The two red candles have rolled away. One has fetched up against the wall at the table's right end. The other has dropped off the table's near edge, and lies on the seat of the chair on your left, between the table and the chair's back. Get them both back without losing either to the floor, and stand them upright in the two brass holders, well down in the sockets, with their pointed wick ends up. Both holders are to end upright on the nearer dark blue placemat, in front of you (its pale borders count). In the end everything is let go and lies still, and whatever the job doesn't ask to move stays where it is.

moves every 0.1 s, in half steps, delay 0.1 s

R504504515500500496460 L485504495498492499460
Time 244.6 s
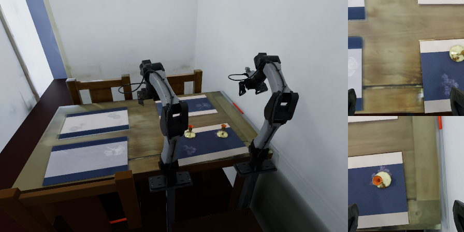C533 R605629508489590543598503518098 L472630481494590544598497520098

R508508530501500494460 L467508491498484499460
R518520572500500485460 L426518475495462497460
R527528605504500478460 L392528462491446496480
R530536635507498470470 L370536443490432493489
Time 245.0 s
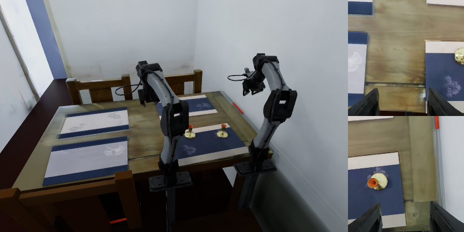C533 R607632513493591541599500517041 L465631478490590542595496531046

R531538648510496465489 L364538431490426493500
R531540653513496462500 L372538415492424494500
R530544655514496460500 L378534407494426495500
R530552650514498460500 L388534394494426495500
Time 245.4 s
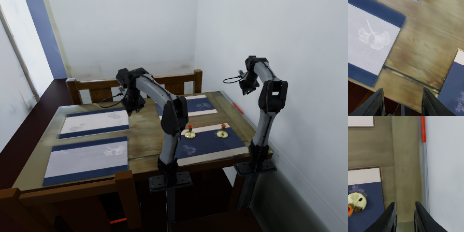C533 R612642534506592539597486518021 L445637465480593530575495566041

R526558649513498458500 L394536385494426495500
R524566643513498458500 L408536374494426495500
R522570640513498458500 L420538368492426494500
R521578633513500458500 L434536360494426493500
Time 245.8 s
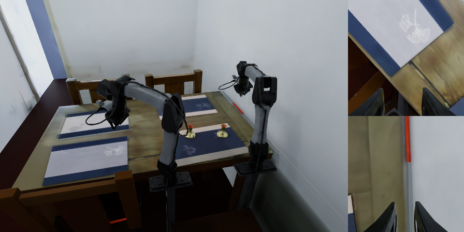C533 R615657555523589540593468519021 L429643445475595516542495591041

R518582629513500458500 L445536356494426493500
R515592621514500456500 L461536355494428493500
R511596615512500455500 L473534358494432493500
R510598599511502457500 L485526390496448494500
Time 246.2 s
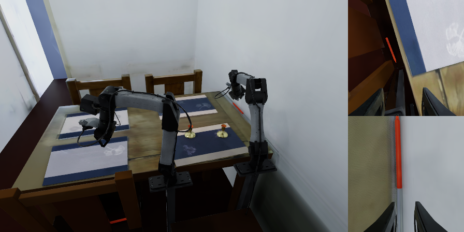C533 R618675572539582541584450520021 L421649422476597503502497600041

R509594590513502458500 L493520420495460496500
R507570567511502466500 L496512461496478498500
R505542551511502472500 L498508481498490499500
R503508537511502481500 L497504492
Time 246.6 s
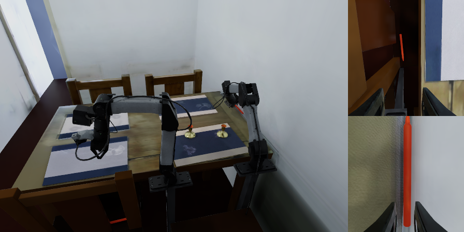C533 R619694582553574541574436520021 L420651410478597497482499598041

R501486527512502488500 L497504497
R498482519510502492500 L498504495
R496488514505500494500 L498504495
R495492511504500495500 L498504495
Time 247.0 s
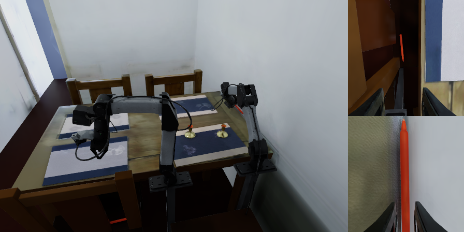C533 R620695585557570543571432517021 L420652410477597497482499598041

R493492510 L498504495
R495498506 L499502497
R497504503
R500508500
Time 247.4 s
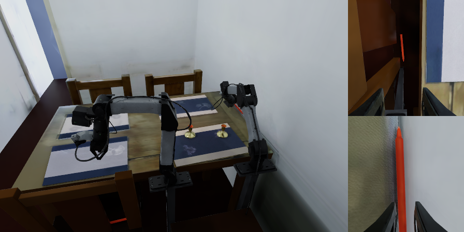C533 R619693587558568545570431516021 L420652409478597497481499598041

R502508501
R502502501
hold
hold
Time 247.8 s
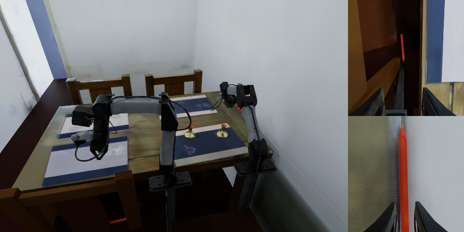C533 R619694587558568544570430516021 L420652409478597497481499598041

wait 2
L498518499
L497536497
R504502500 L492584494
R506508501 L487614490
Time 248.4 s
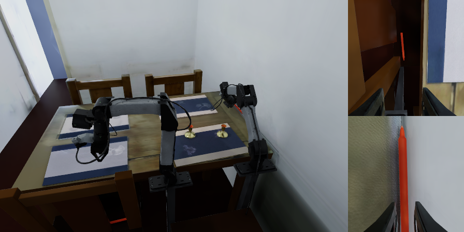C533 R619694587558568544570430516021 L421657409480598497481499598041

R514518504500498500500 L477636487498500510500
R520530505 L465638486498502519500
R520538505 L449638486498504523500
R521546498 L443644485497504525500
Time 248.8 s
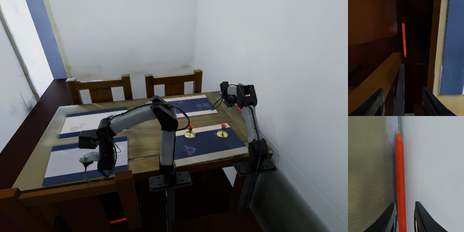C533 R620693588558567546569430515021 L424682408486599497479500598041

R518548495493498501500 L443650489496504522500
R512544492492496503500 L446650493498506523500
R511542494494496504500 L446646493497504525500
R515544496494498504500 L442646491496504527500
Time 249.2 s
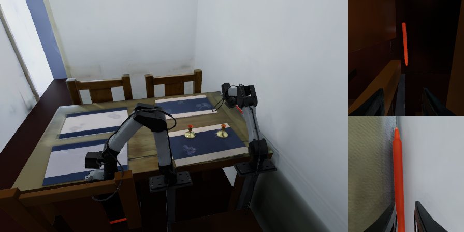C533 R623696589558567546569429515021 L423710407486599497479500598041

R520548496495498502500 L442644493496504529500
R522550495495498502500 L442644493494504528500
R518546495494498504500 L443634494491502529500
R513540495496498505500 L446628497489500528500
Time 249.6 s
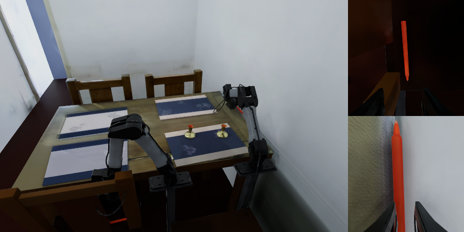C533 R625699589558567546569429516021 L423737407484599496479501598041

R509534495 L450622499487498527500
R510530493 L449622501487498527500
R510528492 L445598501490498526500
R509528489 L447578500493498525500
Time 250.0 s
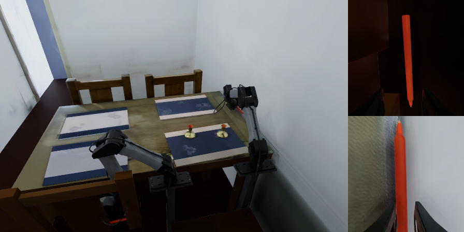C533 R625700590557567547569430516021 L423761406481598491479505598041

R509528489495500502493 L453544501495498520500
R509528489495500502493 L463528503497500516500
R510526492 L476512504498500510500
R509520495 L485506504499500506500
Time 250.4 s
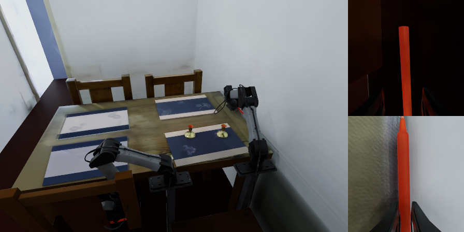C533 R626702590557568546570430517014 L418770406474596488477505597041

R511520494 L492504503
R513522495 L494504504
R513522495 L495504502
R512522492 L497504503
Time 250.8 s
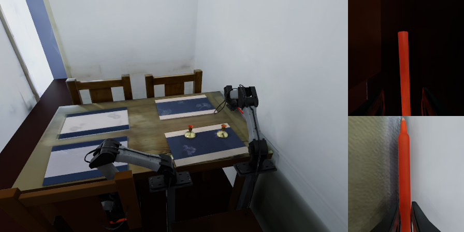C533 R626702590557568547569430517014 L417770406472595488477505597041

R512522492496502500494 L497502503
R514522493496502500494
R513520491
R512520492
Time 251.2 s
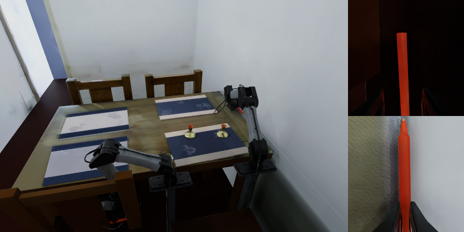C533 R626702590556568547570430517011 L417770406472595488477505597041

R512520492
R512520492
R512520492
R512520492
R510520492
R512520492
R512520492
R512520492
R512520492
R505510494
R497502497498500499500
R476478500504496502500
R457454502507492503500
R448444461502492519500
R442436416499492537500
R439434373491494553500
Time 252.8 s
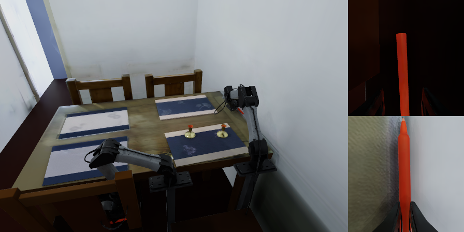C533 R625702587555569547571432518011 L417771406472595488477505597041

R444434358491498564500
R451436357492500569500
R460446352490504570500
R462454348487504571500
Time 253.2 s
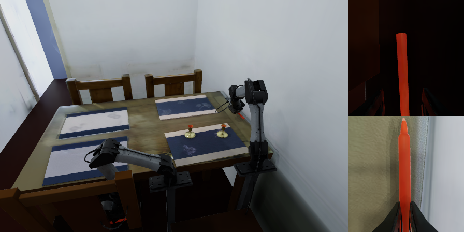C533 R619697563533586540586456524011 L417771406472595488477505597041

R456458348485502572500
R451470357487500567500
R453480368488498560500
R458504404493498543500
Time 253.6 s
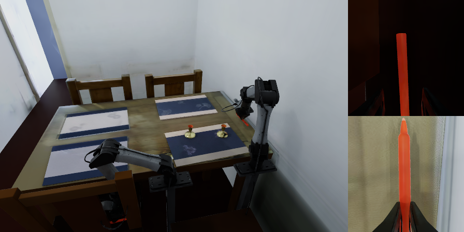C533 R619695539507595531596486523011 L417771406472595488477505597041

R465524438498496528500
R469520471504496515500
R475508497509496509500
R480494506508496506500
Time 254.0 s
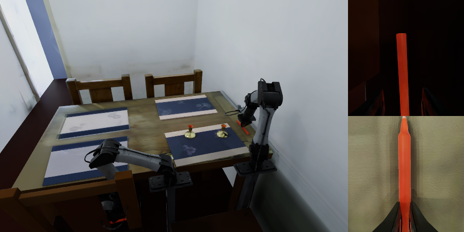C533 R617701528495596527598499522011 L417771406472595488477505597041

R480492504506496507500
R480494504506496507500
R481494502504496506500
R482494501504496506529
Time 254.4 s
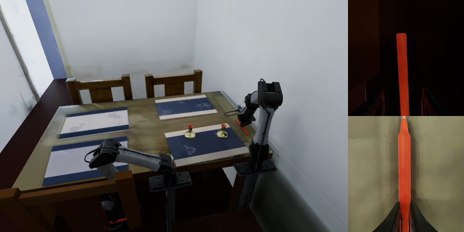C533 R617702528495596529598499522011 L417771406472595488477505597041

R483494499502496505529
R483492499502496505518
R483490499502496505500
R486492498
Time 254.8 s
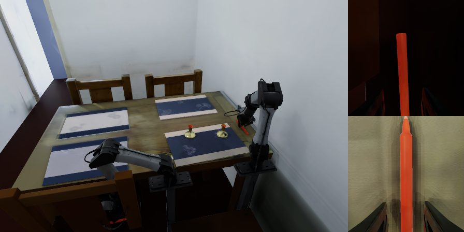C533 R616702529493595529598500522038 L417771406472595488477505597041

R487492499
R491482500
R495472502
R499466502485502495500
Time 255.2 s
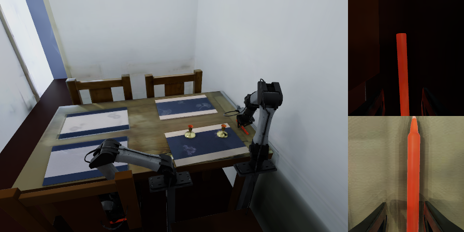C533 R615702528491595529597502523039 L417771406472595488477505597041

R502458505468502492500
R504470511451504486500
R509500495433508483500
R511526467418510482500
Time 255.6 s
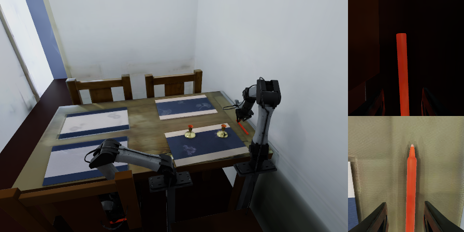C533 R614695535493598521597501524039 L417771406472595488477505597041

R513528453414510481500
R514516449421508481500
R514506449425508481500
R513498449439506483500
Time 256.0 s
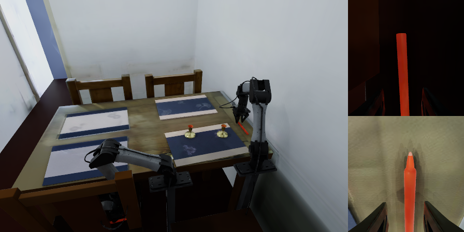C533 R614700537499599488598503521039 L417771406472595488477505597041

R511496448449504486500
R511492448463504490500
R509490460474502490500
R510492469482502492500
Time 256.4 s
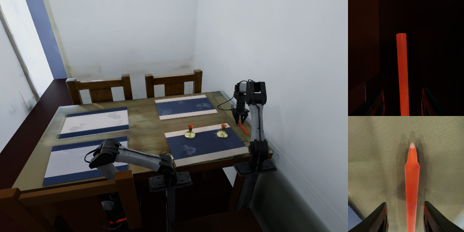C533 R614700534502596471598503518039 L417771406472595488477505597041

R509496476484500492500
R509498480485500493500
R508498482487500494500
R508500484489500495500
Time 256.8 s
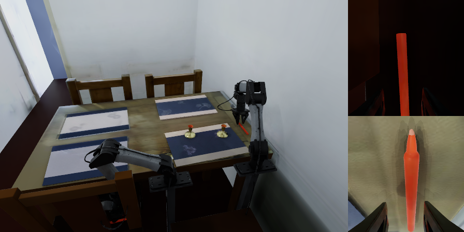C533 R614699532504595468598502518039 L417771406472595488477505597041

R504500486493500497500
R503498493
hold
hold
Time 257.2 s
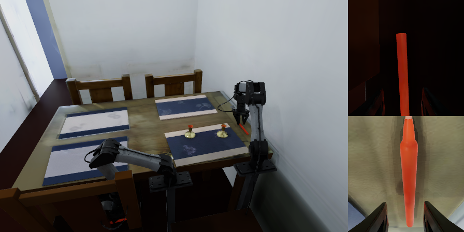C533 R615699530505593464598501518039 L417771406472595488477505597041

hold
hold
R501506503 L501506503500502500505
R501510503 L500512504500502500505
R504520502502498501500 L501522507
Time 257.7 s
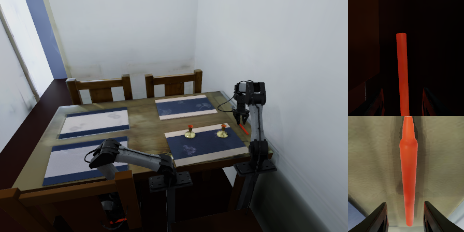C533 R615699530506593463598501518039 L417771406472595488477505597043

R506530501 L498530510
R506534501502496501500 L496530509
R507534499 L494526504
R506526501 L491522500
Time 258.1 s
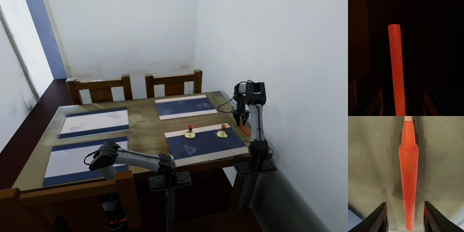C533 R615701530506593464598501518039 L418776408473596489479506598045

R506520501 L490522498499498506500
R506514501 L490518498499498506500
R505514498 L492514498
R506514496 L494508499
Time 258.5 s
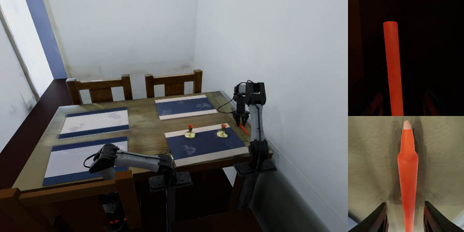C533 R615702531506593465598501518039 L418779408472595489479505598045

R500500500500500500500 L500500500500500500500
R500500500
hold
hold
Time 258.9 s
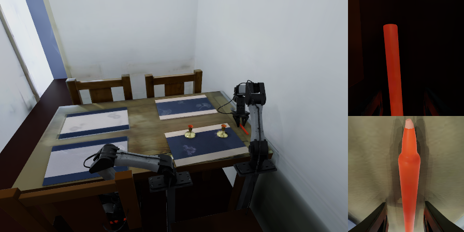C533 R615703530506593464598501519039 L417779408472595489479505598045

R503500503
R504504502 L501502498
R505506503 L501502498
R505508503 L500504500
R504506502
R503506503
R503506503500500500461 L500504500500500500460
R503506503500500500461 L500504500500500500460
R503506503500500500483 L503502499500500500474
R503506503502500501490 L503502499500500500489
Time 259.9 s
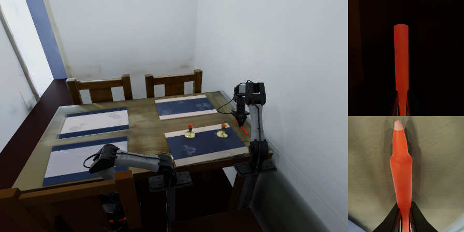C533 R615703530506593464598501519011 L417779408472595489479506598011

R503506503502500501490 L503502499500500500489
R503506503502500501490 L503502499500500500489
R503506503
R503506503
R503506503
R503506503
R503506503
R503506503
R503506503
R503506503
R502494505504500500490 L491492500501500503490
R503482508507500499490 L480484500499500506490
R495448511516500494490 L459452499501500512490
R491416511525500489490 L437422498501500516490
R462376496539500472490 L443368494505502513490
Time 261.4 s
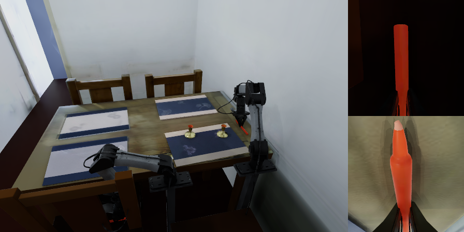C533 R616703530507593465598500519011 L417778408472595488479506598011

R438340478553500456490 L451326491508504510490
R413326454566502447490 L472304489509504504490
R412332442576506445490 L492310490511504496490
R436352429586514451490 L512320497509506491490
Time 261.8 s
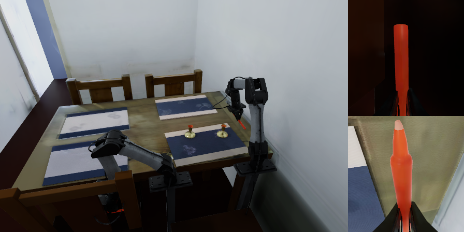C533 R605684526526596487595477523011 L410753406466594490478502598011

R457366425595520460490 L531330503508506486490
R475380425602524474490 L542332508506506483490
R482384430610524486490 L545334507505504485490
R495396434613522503490 L545332507505504485490
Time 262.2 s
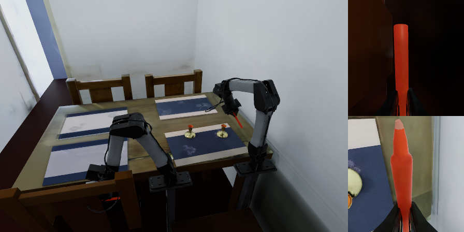C533 R594668511544586524588453509011 L409724405466594493480500598011

R502404437613520512490 L539326507504504486490
R511416441611520527490 L534322507504502486490
R515424448610518537490 L538320509504502486490
R518438456604514548490 L539338544514506484490
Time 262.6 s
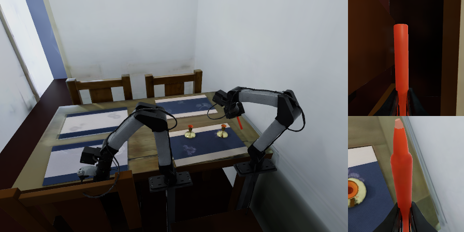C533 R593658498542567561589458485011 L410697406468594493480500598011

R521444459597512553490 L540354580523508484490
R519452473579510549490 L540404628536510479490
R516458483562510542490 L541444664546512477490
R515466496543510531490 L550474679550510472490
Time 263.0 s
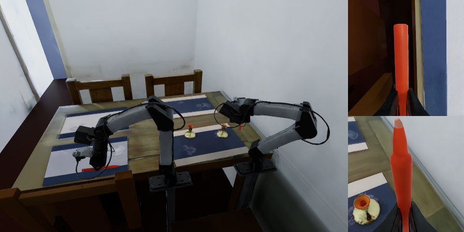C533 R594654491530546583595485474011 L411677417472596504485492599011

R512472499529508522490 L552490680551506471490
R509478500519506515490 L558488676550502468490
R507480499517506512490 L560480675550502468490
R507482499515504511490 L571472671547500464490
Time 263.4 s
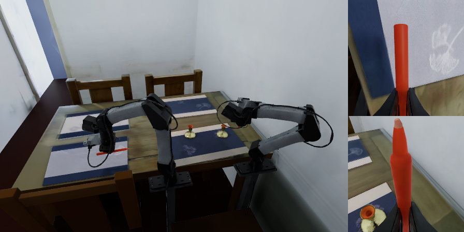C533 R595652491529540587595495470011 L419679445489596525490474596011

R507482499514504508490 L579468668545500459490
R505486498510502507490 L597466659539502454490
R503492497506502505490 L606464652537502449490
R503496499 L620460641529502445490
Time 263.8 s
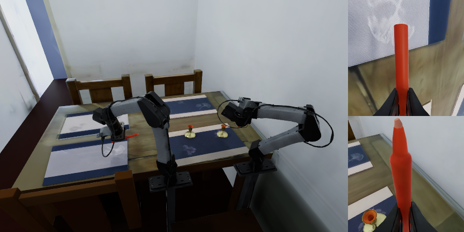C533 R595651491530537588595499469011 L431678471510590542487459591011

L628456634525502441490
L640452621519504438490
L647450611515504434490
L655448598509506433490
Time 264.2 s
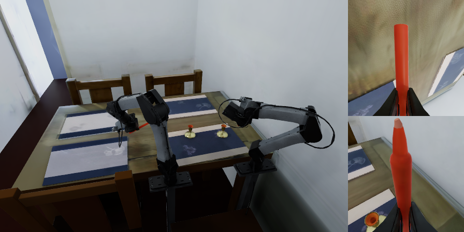C533 R596650491529535589595502468011 L451676491535580548481456588011

L662446588503506431490
L669442573495508429490
L671438563489510427490
L673434549481510427490
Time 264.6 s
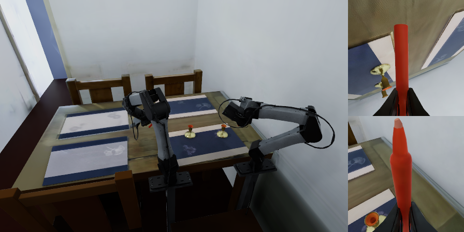C533 R596650491529535589595502468011 L476673505561567543476464590011

L677432537476512427490
L674430518469514429490
L669428510465514431490
L632434501467510443490
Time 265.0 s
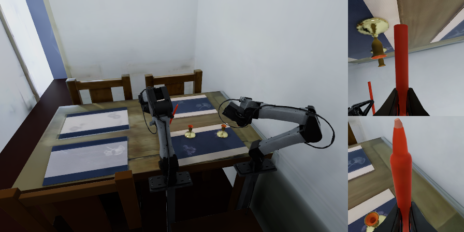C533 R596650491529535589595502468011 L503669511582550528478483596011

L598438497473506454490
L552446497482500467490
L522454499488498477490
L509462500495496482490
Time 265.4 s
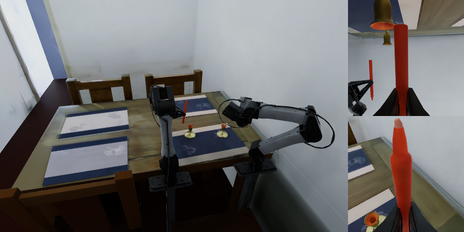C533 R596650491529535589595502468011 L518665511591538518481498598011

L507464499498498486490
L506466496497498488490
L506468496499498488490
L506472496498498490490
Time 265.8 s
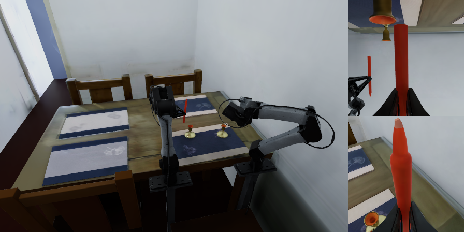C533 R596650491529535589595501468011 L518664512592536518481501598011

L503476497501500494490
L501480498
L501486498
L499492497
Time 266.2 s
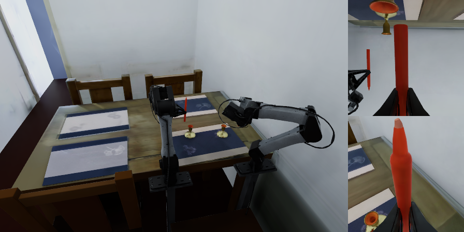C533 R596650491529536589595501468011 L519661512593532518480503598011

hold
hold
hold
hold
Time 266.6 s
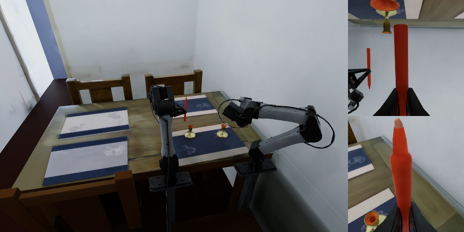C533 R596650491529536589595501468011 L519661511593532518480503598011

hold
hold
hold
hold
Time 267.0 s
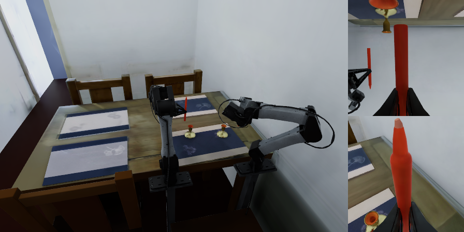C533 R596650491529536589595501468011 L519660511593532518481502598011

R491502511 L505504498
R480504524 L513506495500502500490
R459510547 L526508488500506500490
R440514563 L535512481498510499490
R430516571504494506490 L540516479498512499490
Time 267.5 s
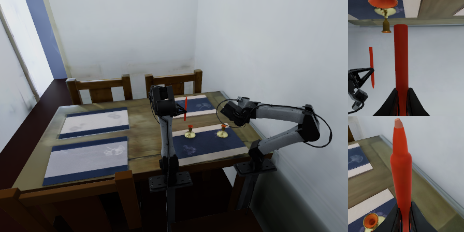C533 R594652495532536588594498467011 L520660511593532518481500598011

R427516572507494510490 L545518479498512499490
R436514563508494512490 L537520482500510500490
R445508552510494516490 L530520487500508500490
R459510536510496516490 L519522491500506500490
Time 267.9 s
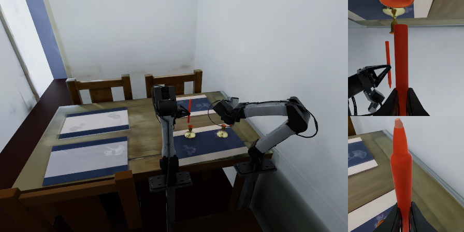C533 R585658504532538587594493468011 L525662508594532512487501599011

R471512524509496513490 L513524495
R480516515508498512490 L511532496
R486516511507498510490 L511538496
R489518510507500510490 L511544496
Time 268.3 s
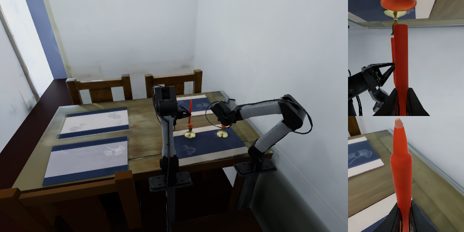C533 R582662507530537588595496469011 L526663507594532512488500599011

R489520510507500510490 L510548498
R490524508505500509490 L509550500
R491532505501498507490 L509554500
R490542502497496505490 L509558500494502499490
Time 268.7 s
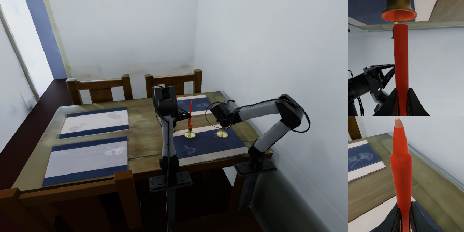C533 R581664508530535589595499468011 L526666507594532512488498599011

R493544501 L510560498494502499490
R491534505501498507490 L510560498494502499490
R488524508505500509490 L510560498494502499490
R489516506505500509490 L507554499492502498490
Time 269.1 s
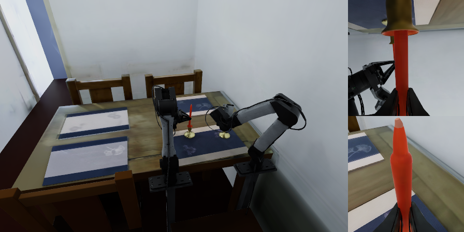C533 R581670508530536588595497469011 L526670507594531512488497599011

R489516504501498507490 L505546498491502500490
R493516501497496505490 L505536498493502501490
R493516501497496505490 L506530496493502501490
R491516500496496505490 L506528496493502501490
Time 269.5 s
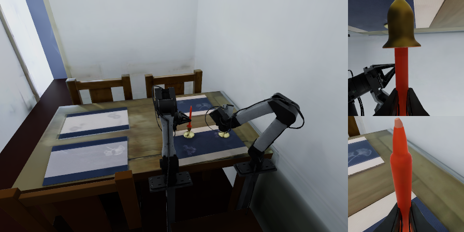C533 R581670509531534589595499467011 L526673507594531512488498599011

R491516500496496505490 L506528496493502501490
R492514498496496505490 L506526496493502501490
R495514497496496505490 L506520496
R495514497496496505490 L504512495
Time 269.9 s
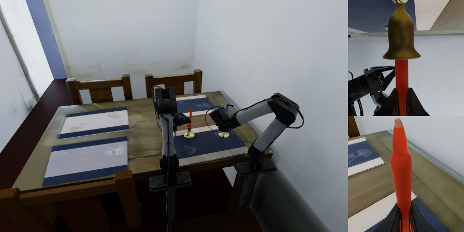C533 R581670509531533589594499467011 L527675507594531511488500599011

R495512497496496505490 L503510495
R495512497494496504490 L502510496
R495512497494496504490 L502510496
R495512497494496504490 L502508496
R495512497494496504490 L502508496
R495512497494496504490 L500508496
R495512497494496504490 L499508497
R494512499494496504490 L499508497
R495506497494496504540 L499504497497500501540
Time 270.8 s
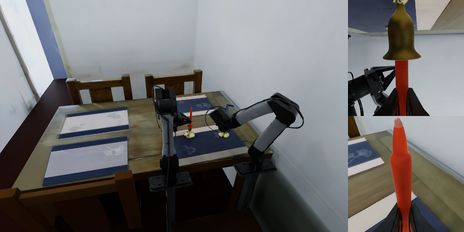C533 R581670509531533589594500467011 L527675507595530511489500599011

R495500497494496504540 L499498497497500501540
R493492490497498503534 L486490502499496502534
R494478484503502503506 L470470513503490499506
R490460469506504505500 L436448524506480496500
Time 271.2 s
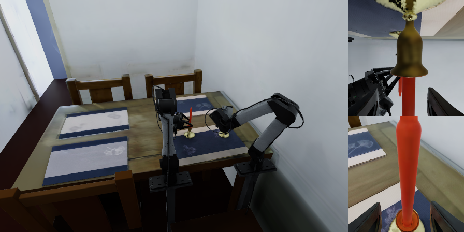C533 R580674507528539588596497470052 L528679506594533509490503599052

R482444459508504506500 L409430531506470496500
R488424455507506508500 L383392534511464496500
R502414453504510506500 L379354535514462498500
R520400456496512505500 L404350526516470499500
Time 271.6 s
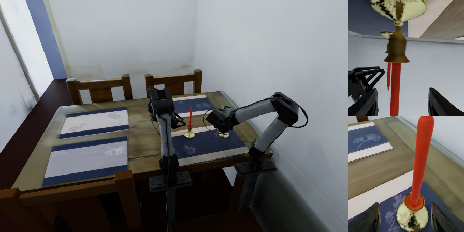C533 R575670501524543587597499474054 L515676509592534521476507597053

R530390459489512506500 L432366515514478498500
R533404467488510503500 L466408502509488495500
R531424470488508501500 L483438499504494495500
R528456478493504497500 L492448498509496495500
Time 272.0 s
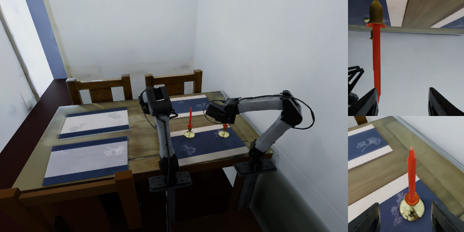C533 R575657496524550583595504470054 L504663512589534531465504594053

R519470487 L492448503512496497500
R514474493 L490450507514496498500
R507470499506502501500 L492450507514498498500
R504468502508500502500 L492450507514498498500
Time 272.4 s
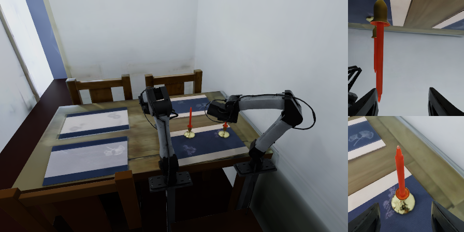C533 R578656494527555579595499469054 L504663511589534531465506594053

R501466503510500502500 L494458504512498497500
R500470504510500502500 L496474500508498497500
R503478503508500502500 L498490499
R503486503507502499500
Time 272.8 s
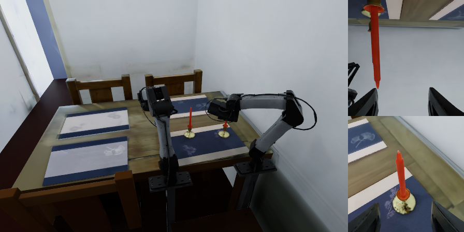C533 R578654493526554580595501469054 L503657512589532534464501593053

R503492503 L501504503
R501494503 L499506502
L499506502
L499506502
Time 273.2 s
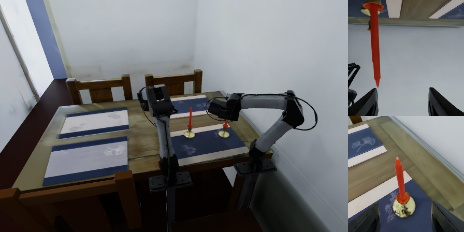C533 R578652494526552581595501468054 L503656512589531534464501593053

L499506502
L499506502
L499506502
L499506502
L500506500
L499504502
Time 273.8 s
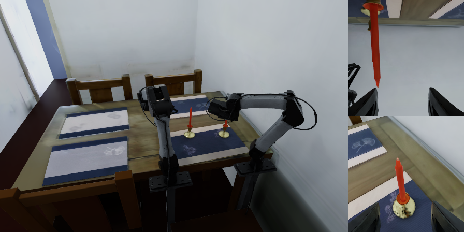C533 R578652494527551582595501468054 L503656512589531534464501593053

L500506500
L500504500
L500504500
L500504500
L500504500
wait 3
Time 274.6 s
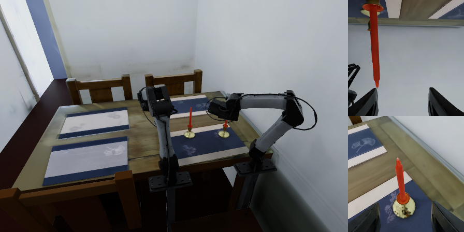C533 R578652494527551582595501468054 L503657512589531534464501593053

hold
hold
hold
hold
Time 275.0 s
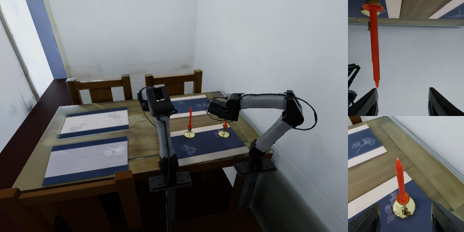C533 R578652494527551582595501468054 L503657512589531534464501593053

hold
hold
hold
hold
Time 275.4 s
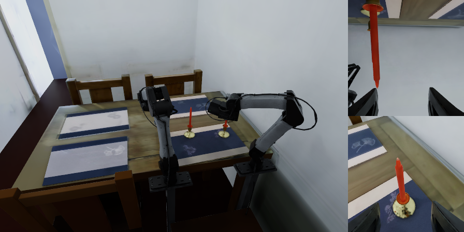C533 R578652494527551582595501468054 L503657512589531534464501593053

hold
hold
hold
hold
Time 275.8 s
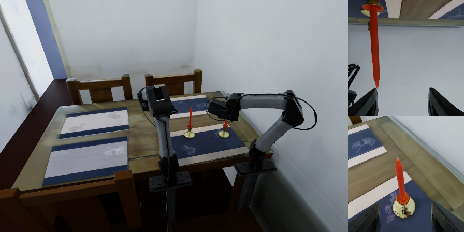C533 R578652494527551582595501468054 L503657512589531534464501593053

done
